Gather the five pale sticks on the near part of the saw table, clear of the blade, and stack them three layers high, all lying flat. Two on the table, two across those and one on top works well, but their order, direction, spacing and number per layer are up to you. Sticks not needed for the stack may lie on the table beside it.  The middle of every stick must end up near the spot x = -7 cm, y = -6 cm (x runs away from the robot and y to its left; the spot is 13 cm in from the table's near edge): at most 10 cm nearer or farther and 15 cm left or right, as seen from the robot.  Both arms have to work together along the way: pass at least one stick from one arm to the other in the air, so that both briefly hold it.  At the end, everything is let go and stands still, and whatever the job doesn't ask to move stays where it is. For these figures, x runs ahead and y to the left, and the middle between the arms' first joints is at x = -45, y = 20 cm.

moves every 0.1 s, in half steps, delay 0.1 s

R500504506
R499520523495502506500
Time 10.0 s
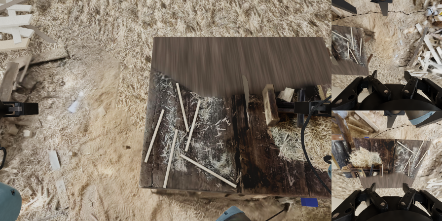C563 R594645325499588548400498503088 L410646324498589547400499497088

R496542549488504510500
R490576583482506516500
R475612617473508521500
R451650647467512521500
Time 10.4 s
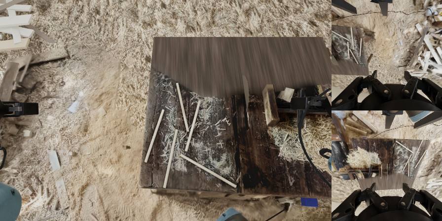C563 R593650330496590544400494504088 L410646324498589547400499497088

R420690667460514521500
R426658634469512514500
R394688638466512511500
R361716631462514506500
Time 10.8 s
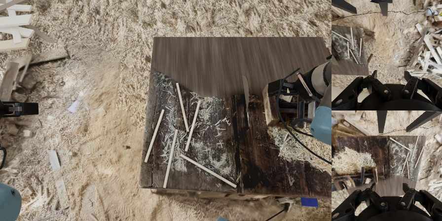C563 R587669348490594531401486510088 L410646324498589547400499497088

R381678602470510503500
R350710597466512498500
R384656565476508497500
R355688560475510493500
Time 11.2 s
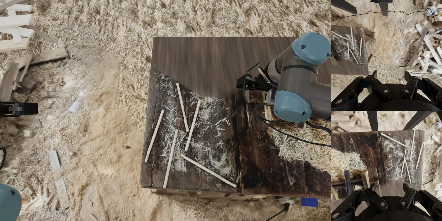C563 R572692361490598518402486517088 L410646324498589547400499497088

R331714548474512489500
R360676535479510492500
R345692521479510488500
R349686505481508487500
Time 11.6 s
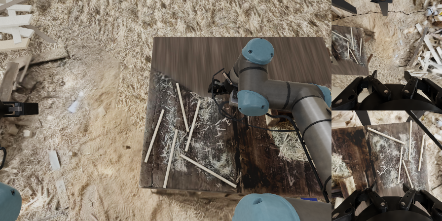C563 R554715367493599508403491522088 L410646324498589547400499497088

R358676496483508486500
R384644490488506489500
R420598491491504492500
R452558494496502495500
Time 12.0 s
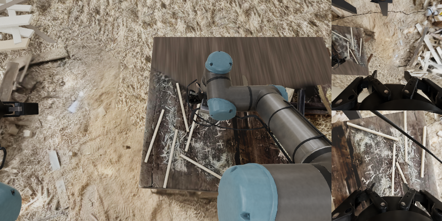C563 R538735367498600501403498526088 L410646324498589547400499497088

R474530498
R487514500
R494508500
R496504501
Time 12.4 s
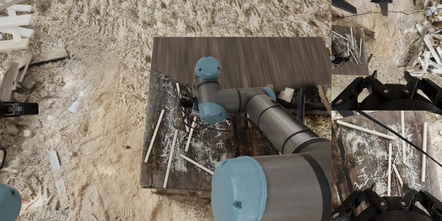C563 R534740367500600500404500527088 L410646324498589547400499497088

hold
hold
hold
hold
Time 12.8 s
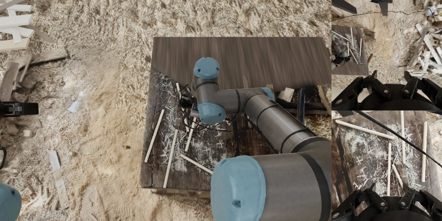C563 R533741367500600500404500527088 L410646324498589547400499497088

hold
R501504497500502500460
R501510496500502500460
R498516494500502500460
R497520490
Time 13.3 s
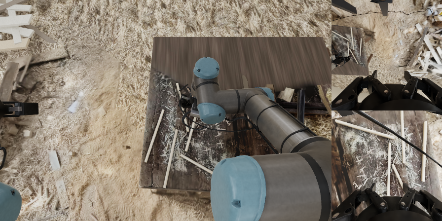C563 R533741367500600500404500527082 L410646324498589547400499497088

R497522490498504501460
R496524489498504501469
R497526490498504501482
R498528492500502500482
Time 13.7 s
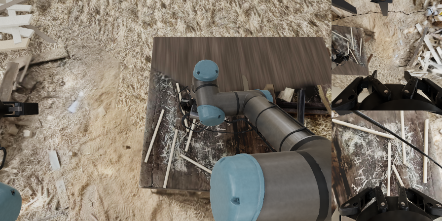C563 R533743366500600500404500528043 L410646324498589547400499497088

R498528494500502500492
R499526496
R499522496
R499518498500500500470
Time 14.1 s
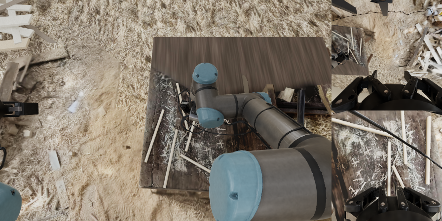C563 R533746366500600500404500529030 L410646324498589547400499497088

R499514498500500500470
R499510498500500500470
R501506497
R501504497498500501482
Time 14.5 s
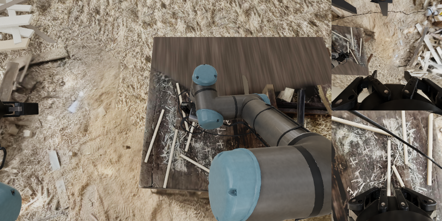C563 R533748366500600500404500529014 L410646324498589547400499497088

R501504497498500501490
R501500497498500501490
R501496497498500501490
R501484497
R501472497
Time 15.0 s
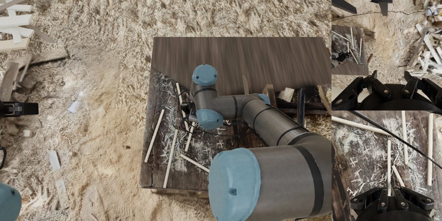C563 R533748366500600500404500529011 L410646324498589547400499497088

R499462498
R500458500
R500468500
R500478500
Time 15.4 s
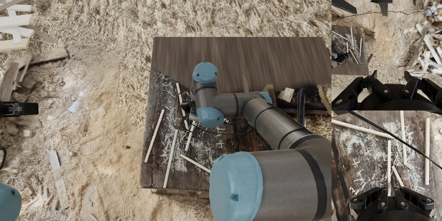C563 R533745365500600499404500529011 L410646324498589547400499497088

R500486500
R501490502
R501494502
hold
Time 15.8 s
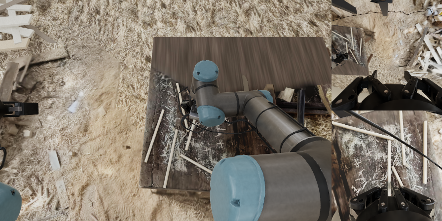C563 R533743365500600499404500529011 L410646324498589547400499497088

hold
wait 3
R501502497500498500490
R505502494500492500490
R507502489500484500490
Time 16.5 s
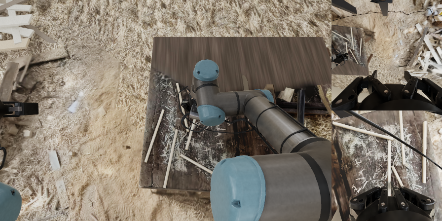C563 R533742365500600500404500529011 L410646324498589547400499497088

R513502481500474500490
R519498475500464500490
R524498470500452500490
R528498462500444500490
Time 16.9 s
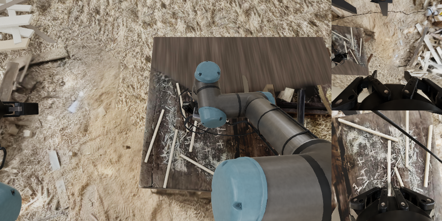C563 R534742364500600500402500520011 L410646324498589547400499497088

R533498456500434500490
R535498451500428500490
R538500446500422500490
R539500444500418500490
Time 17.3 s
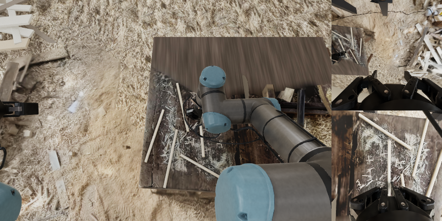C563 R538742359500600500400500494011 L410646324498589547400499497088

R539500442500416500490
R538502440500416500490
R537502438500416500490
R535502439502418499490
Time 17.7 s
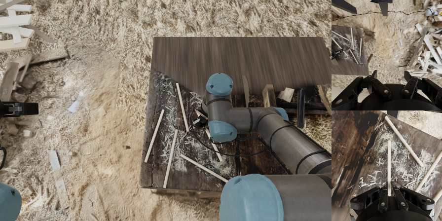C563 R542742352500600499408499460011 L410646324498589547400499497088

R532504442502420499490
R529504445500424500490
R526504448500430500490
R523504453500438500490
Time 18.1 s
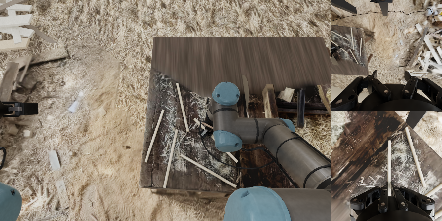C563 R546743345500600500427500432011 L410646324498589547400499497088

R519504459500446500490
R515502466500458500490
R511502476500468500490
R507502483500480500490
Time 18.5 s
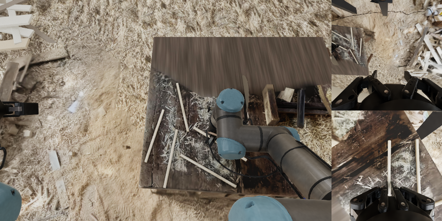C563 R549743340500600500444500417011 L410646324498589547400499497088

R503500491500488500490
R503500495
hold
hold
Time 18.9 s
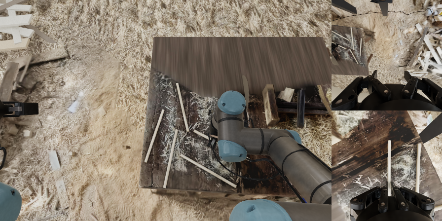C563 R550743339500600500450500413011 L410646324498589547400499497088

hold
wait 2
R500508500
R498514501
R498520501
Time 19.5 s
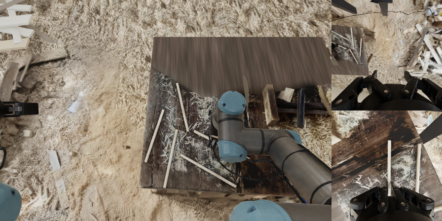C563 R550743339500600500451500413011 L410646324498589547400499497088

R497524499
R499524498
R499522498
R499518498500500500520
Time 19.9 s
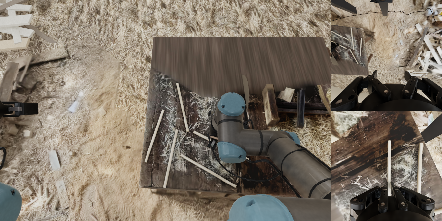C563 R550746339500600500450500413011 L410646324498589547400499497088

R500514500500500500520
R498510501500500500520
R498506501500500500520
R498502501500500500512
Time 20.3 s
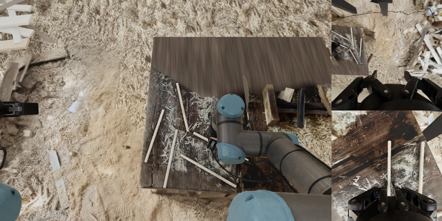C563 R550747339500600500450500413024 L410646324498589547400499497088

R500496500
R499484498
R499472498
R500464500
R499468503
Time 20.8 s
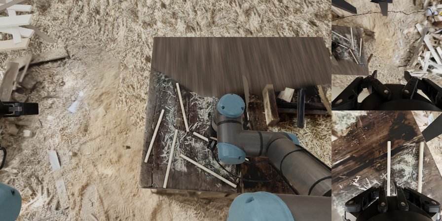C563 R550746338500600500450500413030 L410646324498589547400499497088

R499478503
R499486503
R498492501
R498496501
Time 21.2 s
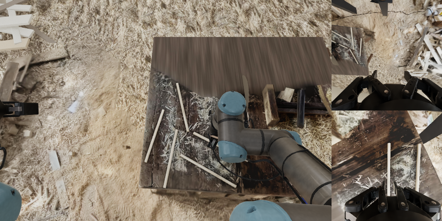C563 R550743339500600500450500413030 L410646324498589547400499497088

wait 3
R499498504500504500500
R495498516500510500500
R486496536500520500500
R474496556500530500500
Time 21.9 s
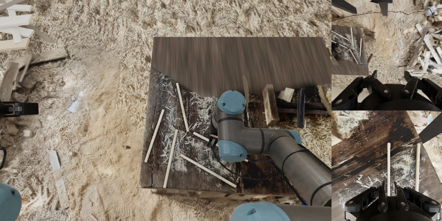C563 R549742339500600500449500414030 L410646324498589547400499497088

R462494579498542501500
R451494597498552501500
R438496611498562501500
R427498621500568500500
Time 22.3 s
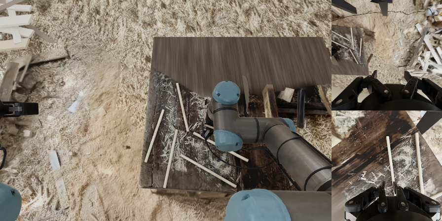C563 R545741348500600500436500423030 L410646324498589547400499497088

R418500626500574500500
R411504626500576500500
R408506621500574500500
R407510613498572501500
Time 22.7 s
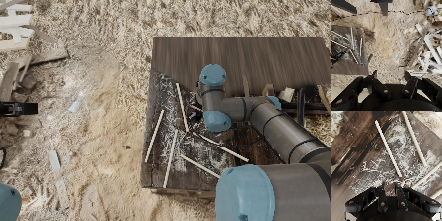C563 R536741363500600500416500445030 L410646324498589547400499497088

R410512601498566501500
R418514586497558499500
R430514570499548498500
R446512550499536498500
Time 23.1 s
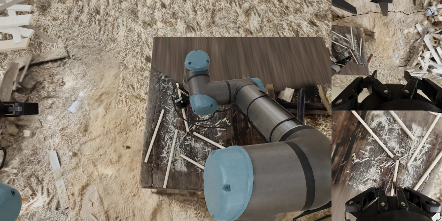C563 R525741375500600500404500471030 L410646324498589547400499497088

R466510532500524500500
R480508517500514500500
R492506507500508500500
R497506503
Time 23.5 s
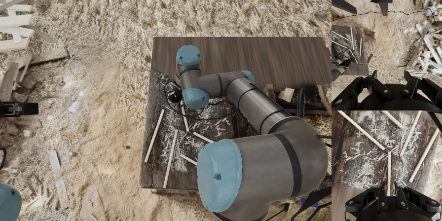C563 R520742380500600500402500482030 L410646324498589547400499497088

R498504501
R500504500
hold
hold
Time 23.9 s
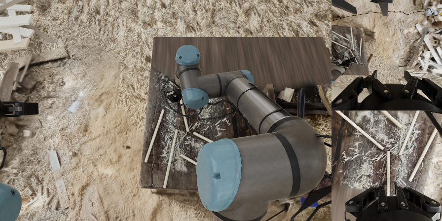C563 R520742380500600500401500484030 L410646324498589547400499497088

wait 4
R502510499
R502518499
R503524497
R503528497
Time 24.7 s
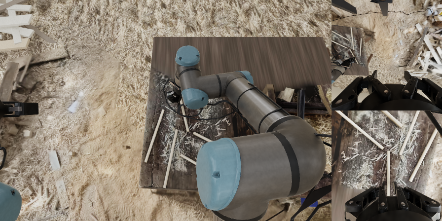C563 R520744381500600500401500484030 L410646324498589547400499497088

R503526497
R503522497
R504520499
R502516499500500500470
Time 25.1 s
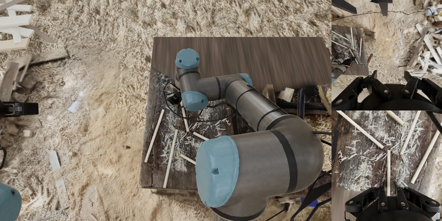C563 R520747380500600500401500483030 L410646324498589547400499497088

R502512499500500500470
R502508499500500500470
R502506499
R502504499498500501482
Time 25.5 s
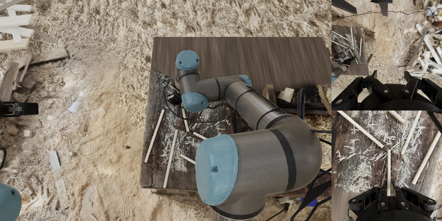C563 R520748380500600500401500483014 L410646324498589547400499497088

R502502499498500501490
R502498499498500501490
R502496499498500501490
R502484499
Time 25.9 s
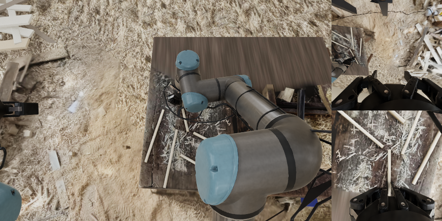C563 R520748380500600500401500483011 L410646324498589547400499497088

R502472499
R500460500
R501456502
R501464502
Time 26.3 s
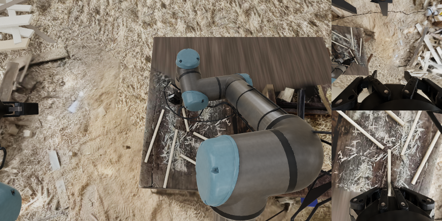C563 R520746380500600499401500483011 L410646324498589547400499497088

R501476502
R501484502
R501490502
R499492503
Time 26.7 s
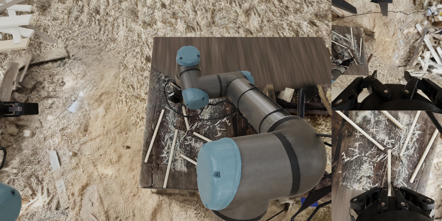C563 R520743380500600499401500483011 L410646324498589547400499497088

R499494503
R499494503
R500496500
hold
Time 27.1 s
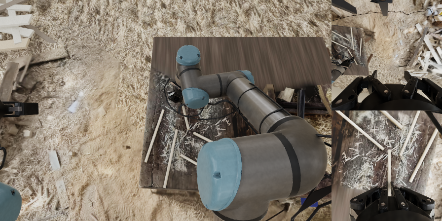C563 R520743380500600499401500483011 L410646324498589547400499497088

hold
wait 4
R508498493500502500490
R532490475502510499490
R566480448502522499490
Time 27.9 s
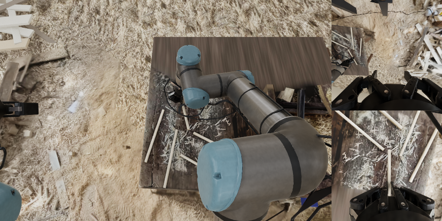C563 R520742380500600499401500483011 L410646324498589547400499497088

R604470411502534499490
R636464372500548500490
R657466332500558500490
R664472298500566500490
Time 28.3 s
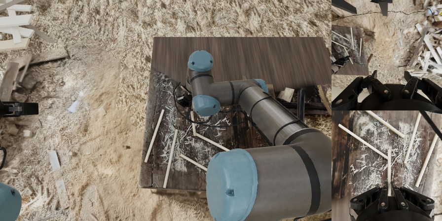C563 R531739370500600500400500496011 L410646324498589547400499497088

R624482334500552500490
R615492318500554500490
R602504309500556500490
R596516296500558500490
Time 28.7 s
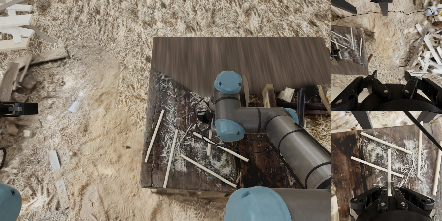C563 R548736349500600500402500520011 L410646324498589547400499497088

R581524297500558500490
R563528319500550500490
R543526361500540500490
R526520408500526500490
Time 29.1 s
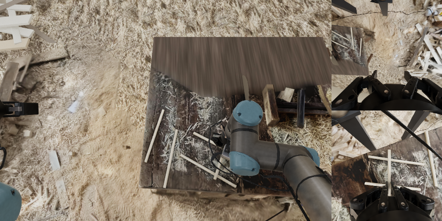C563 R559738325500600500409500542011 L410646324498589547400499497088

R513512446500516500490
R506506473500508500490
R502502487
R501500496
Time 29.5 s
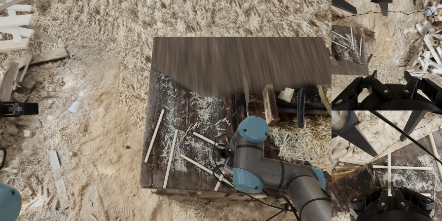C563 R561740317500600500413500550011 L410646324498589547400499497088

hold
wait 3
R500508500
R500514500
R500520500
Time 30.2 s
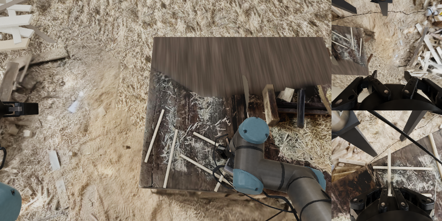C563 R561740316500600500414500550011 L410646324498589547400499497088

R500524500
R500522500
R500520500
R500516500500500500520
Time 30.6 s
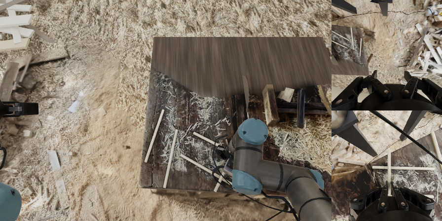C563 R561743316500600500414500550011 L410646324498589547400499497088

R500514500500500500520
R500510500500500500520
R500506500500500500520
R499500498500500500512
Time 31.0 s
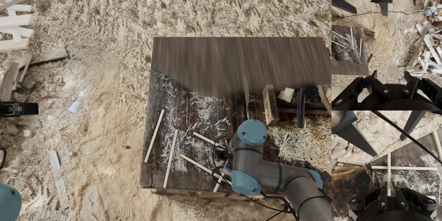C563 R561744316500600500414500550025 L410646324498589547400499497088

R499496498
R499484498
R499472498
R500464500
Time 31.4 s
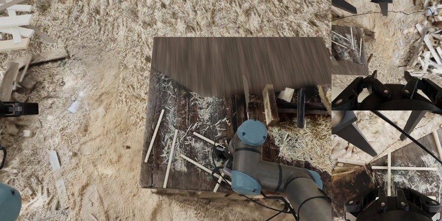C563 R561744316500600500414500550031 L410646324498589547400499497088

R501468502
R501478502
R501486502
R501492502
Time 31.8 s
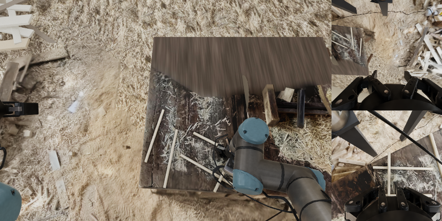C563 R561741316500600500414500550031 L410646324498589547400499497088

R501496502
R500496500
R500498500
R489498505500496500500
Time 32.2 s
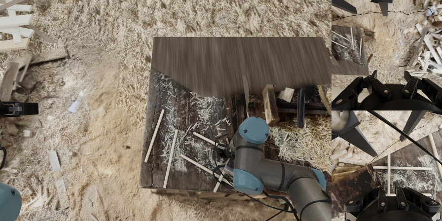C563 R561740316500600500414500550031 L410646324498589547400499497088

R456498520500490500500
R405500538500480500500
R344502551500472500500
R288506553500464500500
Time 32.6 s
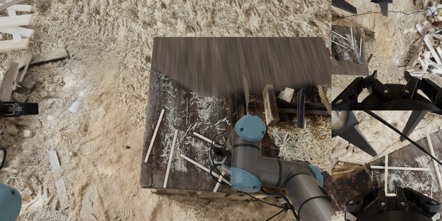C563 R557739318500600500412500547031 L410646324498589547400499497088

R244512544500458500500
R289512528500466500500
R283518511500466500500
R300520495500470500500
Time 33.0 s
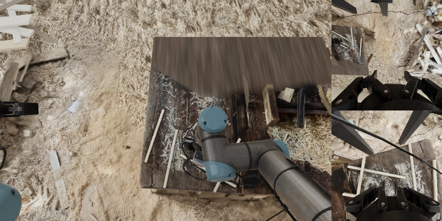C563 R531740324500600500406500533031 L410646324498589547400499497088

R331520488500474500500
R377516488500482500500
R424512490500488500500
R458508494
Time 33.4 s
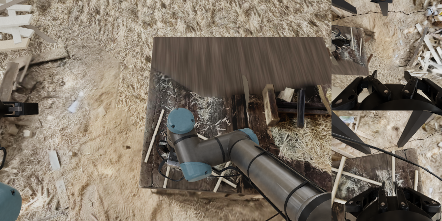C563 R511742324500600500403500523031 L410646324498589547400499497088

R478506496
R489504497
R493502498
R497502499
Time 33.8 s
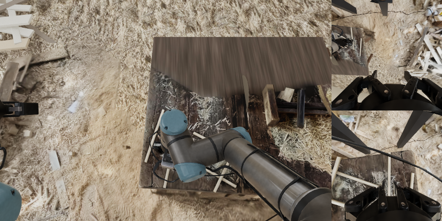C563 R507743323500600500402500521031 L410646324498589547400499497088

hold
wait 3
R502510499
R501518497
R501526497
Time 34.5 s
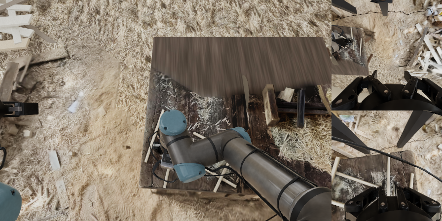C563 R507743323500600500402500521031 L410646324498589547400499497088

R501528497
R501526497
R501522497
R501520497
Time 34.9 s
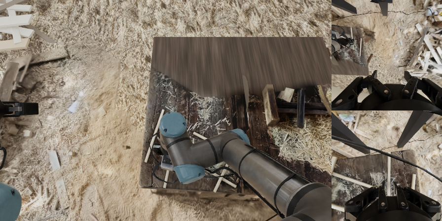C563 R507746323500600500402500521031 L410646324498589547400499497088

R499516498500502500470
R500512500500502500470
R500508500500502500470
R500504500
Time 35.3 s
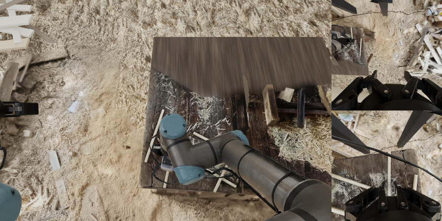C563 R507748323500600500402500521025 L410646324498589547400499497088

R500502500500500500482
R500502500500500500490
R502498499500500500490
R502496499500500500490
R501484497
R501472497
R500460500
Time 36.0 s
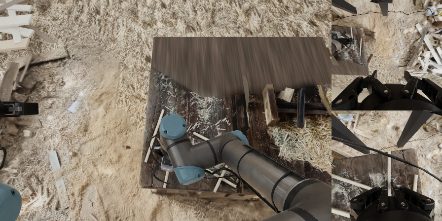C563 R507748323500600500402500521011 L410646324498589547400499497088

R501458502
R499466503
R501478502
R501486502
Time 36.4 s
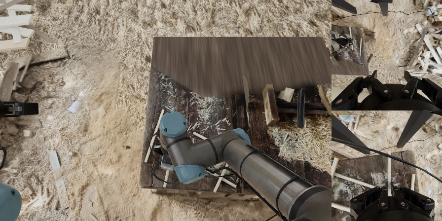C563 R507744322500600500402500521011 L410646324498589547400499497088

R500492500
R500494500
R501496502
hold
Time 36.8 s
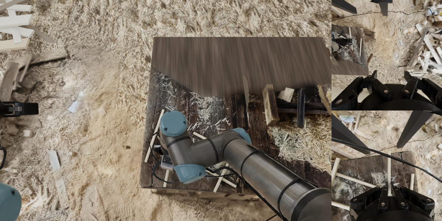C563 R507743322500600500402500521011 L410646324498589547400499497088

hold
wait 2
R538498513500510500490
R619492534500534500490
R700488545500558500490
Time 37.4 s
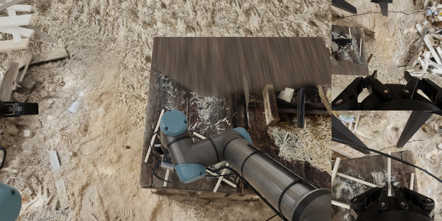C563 R508742323500600500403500523011 L410646324498589547400499497088

R720488541497566499490
R678492526497554499490
R617496512498536501490
R566498503500520500490
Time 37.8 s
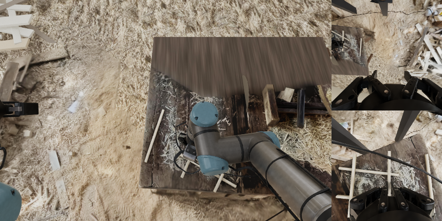C563 R531741329500600500410500544011 L410646324498589547400499497088

R532500501500510500490
R514502498
R506502498
hold
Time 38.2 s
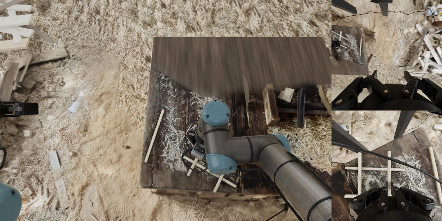C563 R537740329500600500413500550011 L410646324498589547400499497088

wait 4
R498508501
R498514501
R500520500
R499522498
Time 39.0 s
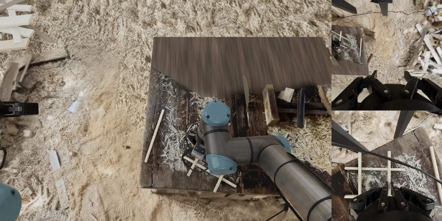C563 R537741329500600500413500550011 L410646324498589547400499497088

R501522497
R499520498
R500516500500500500520
R500514500500500500520
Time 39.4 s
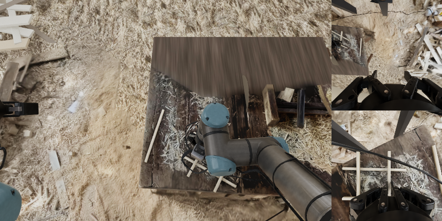C563 R537744329500600500413500550011 L410646324498589547400499497088

R500510500500500500520
R500506500500500500520
R500500500500500500512
R500496500
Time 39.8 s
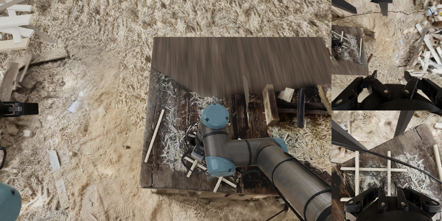C563 R537745329500600500413500550031 L410646324498589547400499497088

R500484500
R500472500
R500460500
R500464500
R500472500
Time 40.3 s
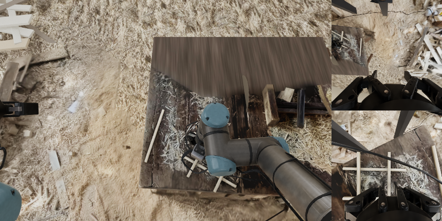C563 R537742329500600500413500550031 L410646324498589547400499497088

R500482500
R500490500
R501494502
hold
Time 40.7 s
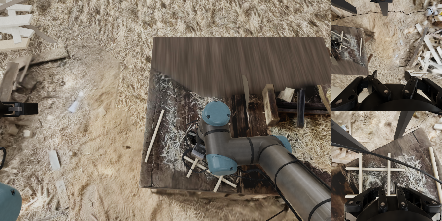C563 R537740329500600500413500550031 L410646324498589547400499497088

hold
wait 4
R499500498498494501500
R497500499499488503500
R494498500499482503500
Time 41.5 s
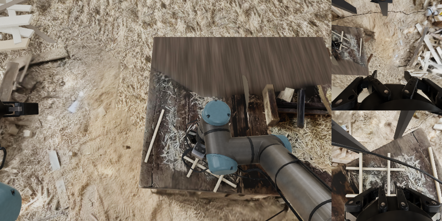C563 R537739329500600500413500550031 L410646324498589547400499497088

R491498499499474504500
R489496499500466506500
R487496500500460508500
R485494500501452510500
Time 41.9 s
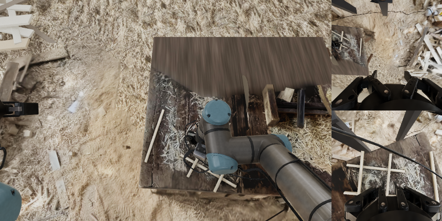C563 R536739329498600500409498541031 L410646324498589547400499497088

R484492501502446512500
R480490502502440514500
R479488500505434515500
R477486501505430515500
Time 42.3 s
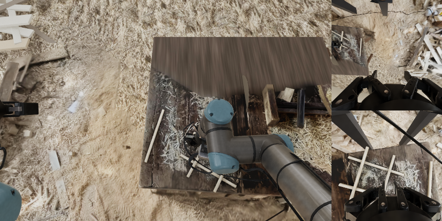C563 R534738329494600499402494520031 L410646324498589547400499497088

R475486501507426517500
R475484501510422518500
R474484504510418518500
R474482504512416519500
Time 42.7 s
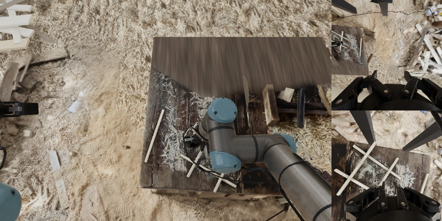C563 R531737329487599499401487490031 L410646324498589547400499497088

R474480504514416519500
R472480504517416520500
R472478504519416519500
R472478504520416519500
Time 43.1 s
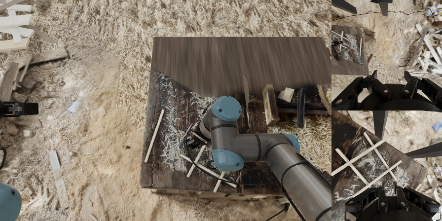C563 R528735329480598499412481456031 L410646324498589547400499497088

R474478504522416518500
R474478504524418518500
R475478506524420518500
R476476505524424518500
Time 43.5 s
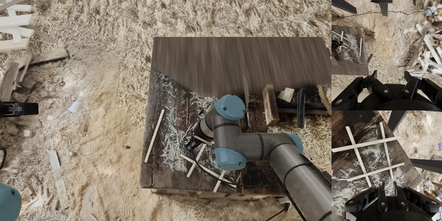C563 R525732330472596499435480427031 L410646324498589547400499497088

R476476505526426517500
R478476505526430517500
R478478505526436515500
R480480504526440515500
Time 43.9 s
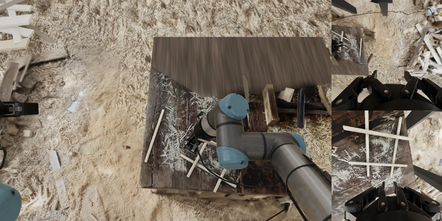C563 R522730331466594499462485409031 L410646324498589547400499497088

R483482505523446514500
R485482505521452512500
R487484504518458509500
R489486504515466508500
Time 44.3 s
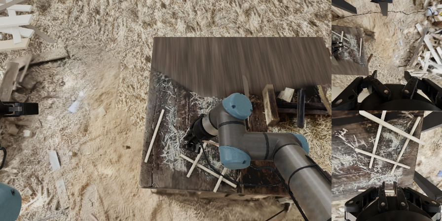C563 R520727331461592500485493401031 L410646324498589547400499497088

R492488502513472507500
R494492502510480505500
R496494501507488502500
R498496501504494501500
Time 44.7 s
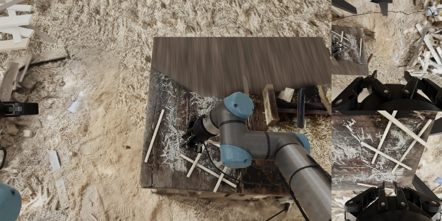C563 R519726332458591500498499400031 L410646324498589547400499497088

hold
hold
hold
hold
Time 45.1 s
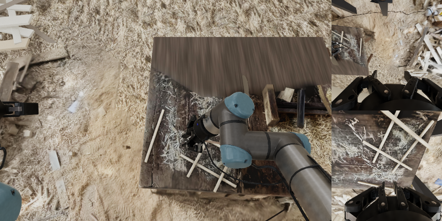C563 R519726332458591500499500400031 L410646324498589546400499497088

L511510509498502501500
L541538538493506498500
L590584573485512498500
L648642605476518497500
L633628591478516496500
L675676599472520498500
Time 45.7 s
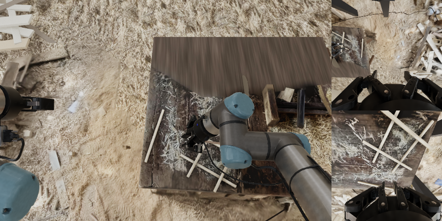C563 R519726332458591500499500400031 L419654332501591542400500501088

L635638569479516498500
L678690568471520501500
L640650545477516501500
L681706536470520503500
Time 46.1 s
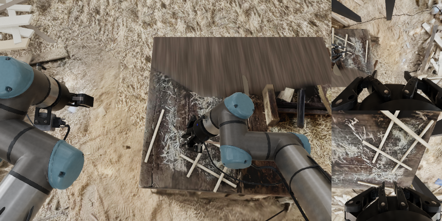C563 R519726332458591500499500400031 L437673342504595532400501509088

L641662521477516501500
L675714504470520505500
L635668496478516503500
L657712474473520506500
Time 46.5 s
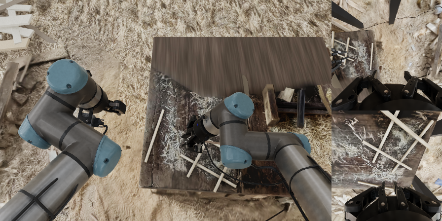C563 R519726332458591500499500400031 L456695346505598521401502516088

L618662474478514505500
L632694453475516508500
L629706435474518510500
L602666443480514508500
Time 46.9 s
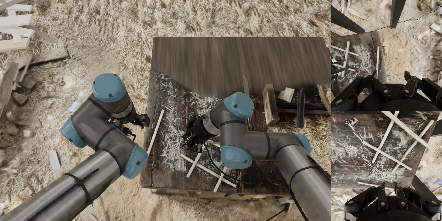C563 R519726332458591500499500400031 L473717343504599511403501523088

L589658437480514508500
L565622446483510507500
L542586460489506505500
L525554473492504502500
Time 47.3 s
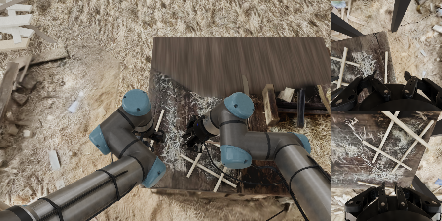C563 R519726332458591500499500400031 L484736336501600502404500528088

L514530485
L506514492
L503508495
L501504497
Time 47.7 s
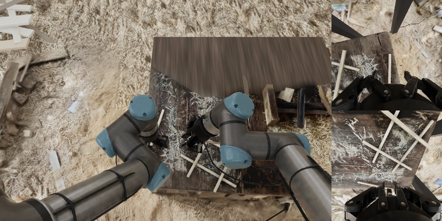C563 R519726332458591500499500400031 L486741334500600500404500529088

hold
hold
hold
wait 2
L500504500500500500460
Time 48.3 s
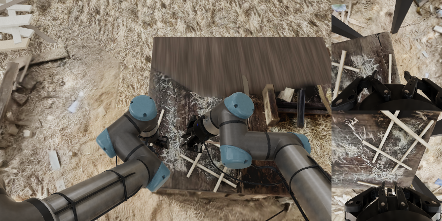C563 R519726332458591500499500400031 L487741333500600500404500530088

L500508500500500500460
L502514499500500500460
L501518497
L501520497500500500460
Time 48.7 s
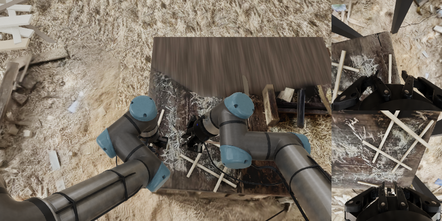C563 R519726332458591500499500400031 L487742333500600500404500530067

L501520497500500500471
L501524497500500500483
L500526500500500500483
L500526500500500500493
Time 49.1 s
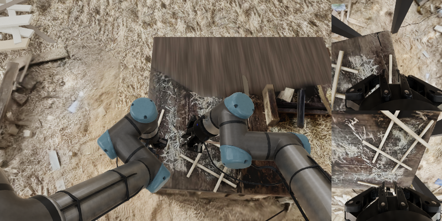C563 R519726332458591500499500400031 L487745333500600500405500530034

L500524500
L500520500
L500516500500500500470
L500512500500500500470
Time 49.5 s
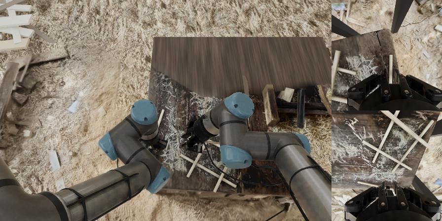C563 R519726332458591500499500400031 L487747333500600500405500530030

L500508500500500500470
L500504500
L500502500500500500483
L500502500500500500490
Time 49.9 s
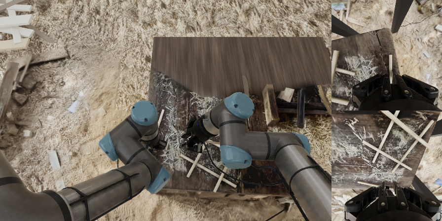C563 R519726332458591500499500400031 L487748333500600500405500530011

L500498500500500500490
L500496500500500500490
L500484500
L500472500
L500460500
L501458502
L501466502
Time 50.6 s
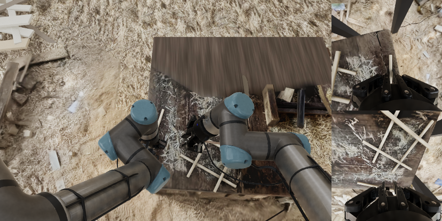C563 R519726332458591500499500400031 L487746333500600499405500530011

L501476502
L501486502
L503490501
L503494501
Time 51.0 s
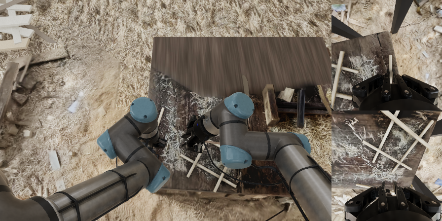C563 R519726332458591500499500400031 L487743333500600499405500530011

L503496501
hold
hold
hold
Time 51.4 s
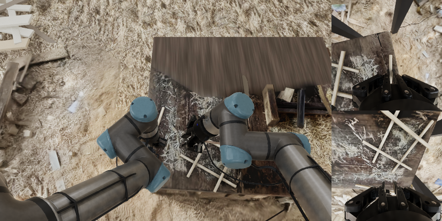C563 R519726332458591500499500400031 L487743333500600500405500530011

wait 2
L500500500500502500490
L502498499500510500490
L506496500500522500490
L513490500500536500490
L516486499500550500490
L523482499500564500490
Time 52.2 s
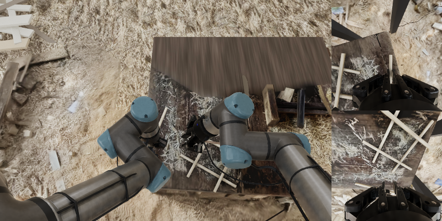C563 R519726332458591500499500400031 L488742333500600500407500537011

L527478498500574500490
L529476497500584500490
L532474496500592500490
L532472496500596500490
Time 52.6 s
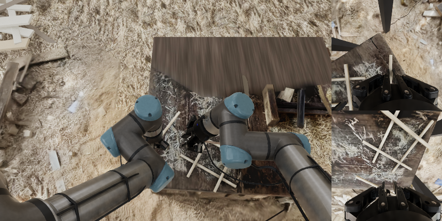C563 R519726332458591500499500400031 L491740333500600500422500562010

L534472496500598500490
L534472496500598500490
L532472496500594500490
L530472495500590500490
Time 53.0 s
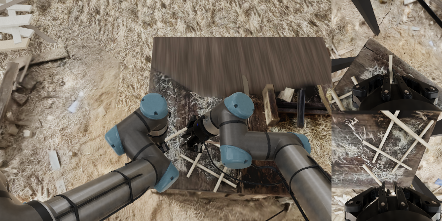C563 R519726332458591500499500400031 L495737332500600500452500588010

L526474496500582500490
L524478495500570500490
L520482496502558499490
L514486498502542499490
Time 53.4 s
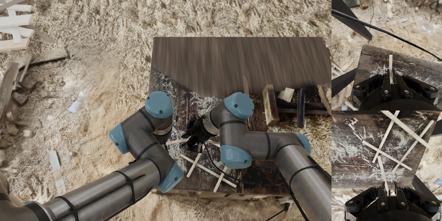C563 R519726332458591500499500400031 L498734332500600499485501599011

L508490500500528500490
L504494501500516500490
L502496499500508500490
hold
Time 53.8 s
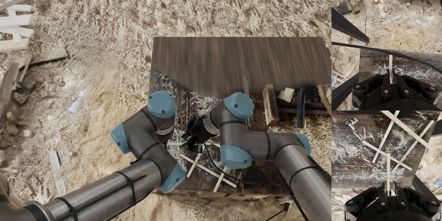C563 R519726332458591500499500400031 L499732331500600500499500600011

hold
hold
hold
hold
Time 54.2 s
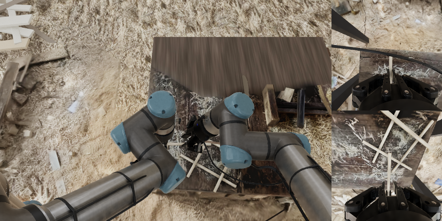C563 R519726332458591500499500400031 L500732331500600500501500600011

hold
L498490501
L498478501
L498466501
L501456502
L501452502
L501460502
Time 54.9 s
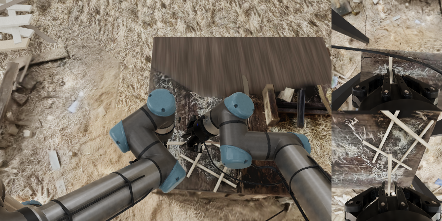C563 R519726332458591500499500400031 L499729331500600500501500600011

L501470502
L501482502
L501490502
L501494502
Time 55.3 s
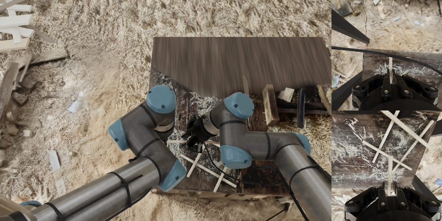C563 R519726332458591500499500400031 L499725331500600500501500600011

L501496502
hold
hold
R500500500500500500470
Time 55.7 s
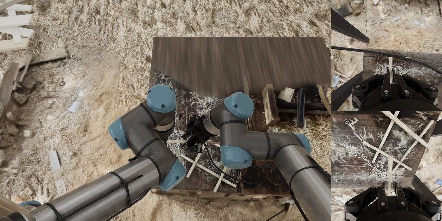C563 R519726332458591500499500400031 L499724331500600500500500600011

R500500500500500500470
R500500500500500500470
hold
R500500500500500500482
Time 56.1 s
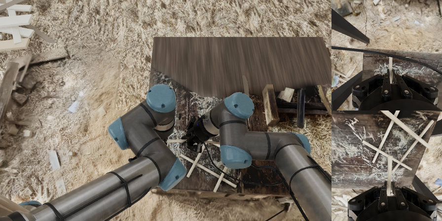C563 R519726332458591500499500400015 L499724331500600500500500600011

R500500500500500500489
R500500500500500500489
R500500500500500500489
L500502500500500500520
L500500500500500500520
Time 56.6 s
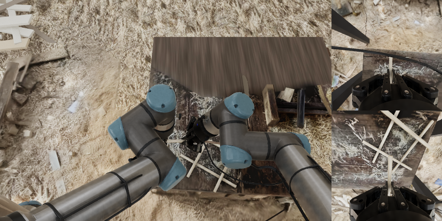C563 R519726332458591500499500400012 L499724331500600500500500600011

L500500500500500500520
L500500500500500500520
L499488498501500502540
L500476500501500502530
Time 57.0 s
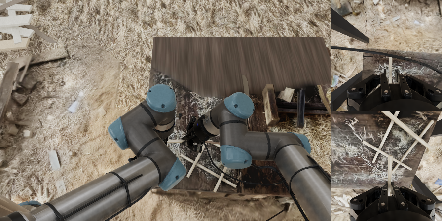C563 R519726332458591500499500400012 L500724332501600500500500600031

L500464500501500502530
L502454499500500500530
L500450500500500500517
L500448500
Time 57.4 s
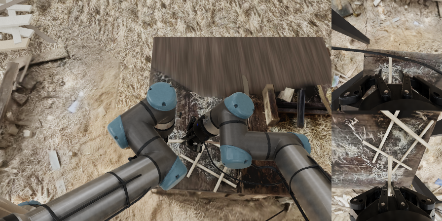C563 R519726332458591500499500400012 L499721331500600500500500600059

L500448500
L502460499
L502472499
L502484499
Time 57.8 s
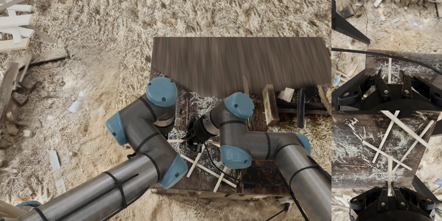C563 R519726332458591500499500400012 L499715331500600500500500600061

L502490499
L502494499
L500496500
hold
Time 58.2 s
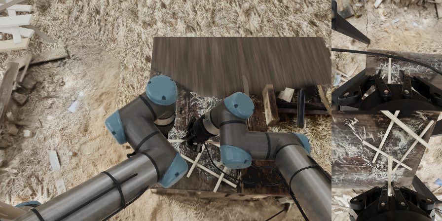C563 R519726332458591500499500400012 L499714331500600500500500600061

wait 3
R518506498500506500490
R565520492500522500490
R624538480500546500490
R675558463500568500490
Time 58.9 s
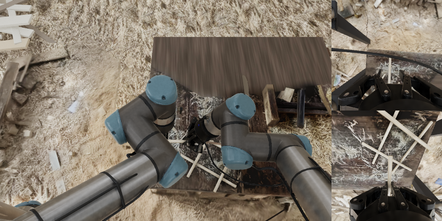C563 R521727331458591501496500400012 L499714331500600500500500600061

R699570445500584500490
R691574432500586500490
R652562436501572502490
R600544452500552500490
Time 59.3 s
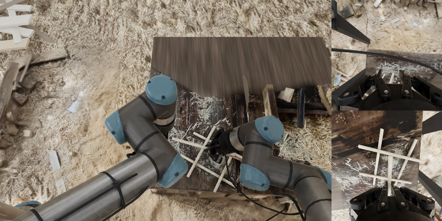C563 R543734326460591514466500406012 L499714331500600500500500600061

R559528469500532500490
R531514484500516500490
R514508491500508500490
R507504496
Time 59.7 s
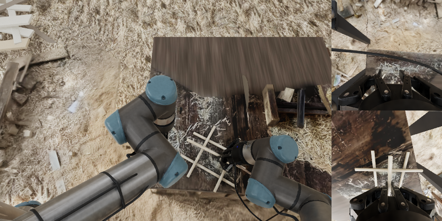C563 R552738321463591520451500413012 L499714331500600500500500600061

hold
hold
hold
hold
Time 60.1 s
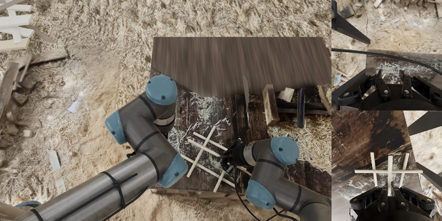C563 R553739321463591521450500413012 L499714331500600500500500600061

hold
R501506502
R501514502
R501520502
R500522500
R500522500
R499520498
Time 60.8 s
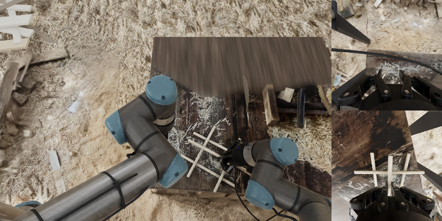C563 R553740321463591521450500413012 L499714331500600500500500600061

R499516498500500500519
R499512498500500500519
R500508500500500500519
R500506500500500500519
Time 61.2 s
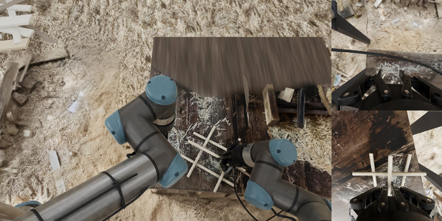C563 R553742321463591521450500413015 L499714331500600500500500600061

R500500500500500500512
R500496500
R500484500500500500530
R500472500500500500530
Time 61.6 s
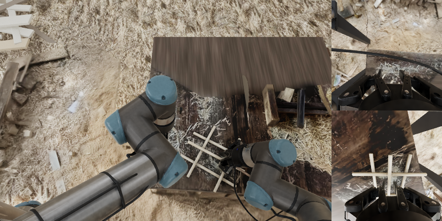C563 R553743321464591521450500413031 L499714331500600500500500600061

R500460500500500500530
R500464500500500500530
R500472500500500500518
R500484500
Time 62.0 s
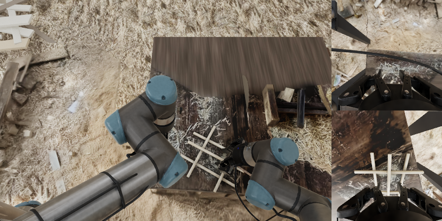C563 R553739321464591521450500413058 L499714331500600500500500600061

R500490500
R500496500
R501498502
R501498502
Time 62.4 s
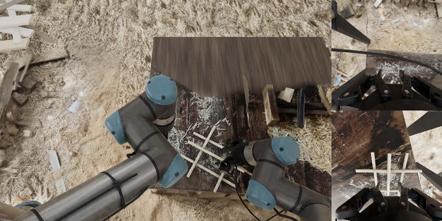C563 R553737321464591521450500413060 L499714331500600500500500600061

R501500502
hold
R506494505
R521474512
R541442525
R563402533
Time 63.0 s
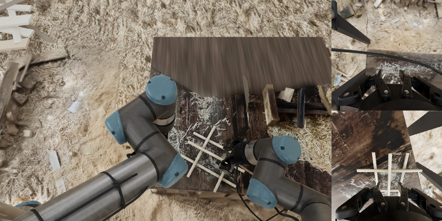C563 R554736322464591521450500414060 L499714331500600500500500600061

R580368536
R586342528
R583332516
R571340505
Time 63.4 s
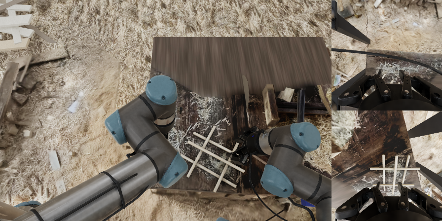C563 R563723326464591521450500414060 L499714331500600500500500600061

R551370497
R534410494
R519446494
R510472497
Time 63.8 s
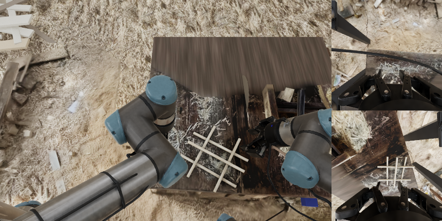C563 R570706326463591521450500414060 L499714331500600500500500600061

R504486499
R502494499
hold
hold
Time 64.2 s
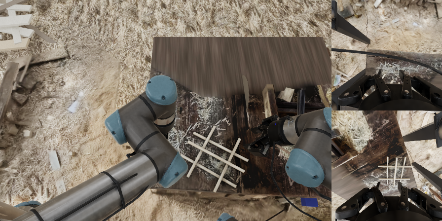C563 R571704326463591521450500414060 L499714331500600500500500600061

hold
hold
hold
hold
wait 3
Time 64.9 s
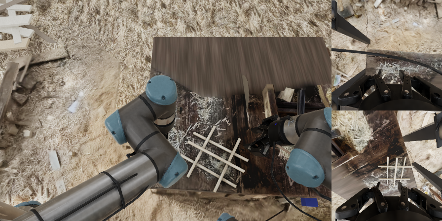C563 R571703326464591521450500413060 L499714331500600500500500600061

hold
hold
hold
hold
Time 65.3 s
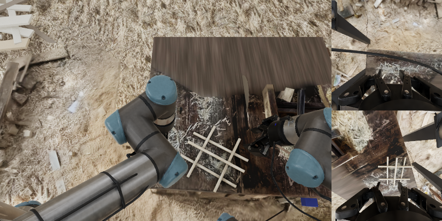C563 R571704326464591521450500414060 L499714331500600500500500600061

hold
hold
hold
hold
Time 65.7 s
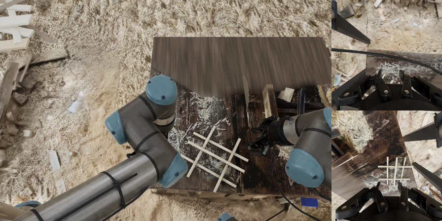C563 R571704326464591521450500414060 L499714331500600500500500600061

done
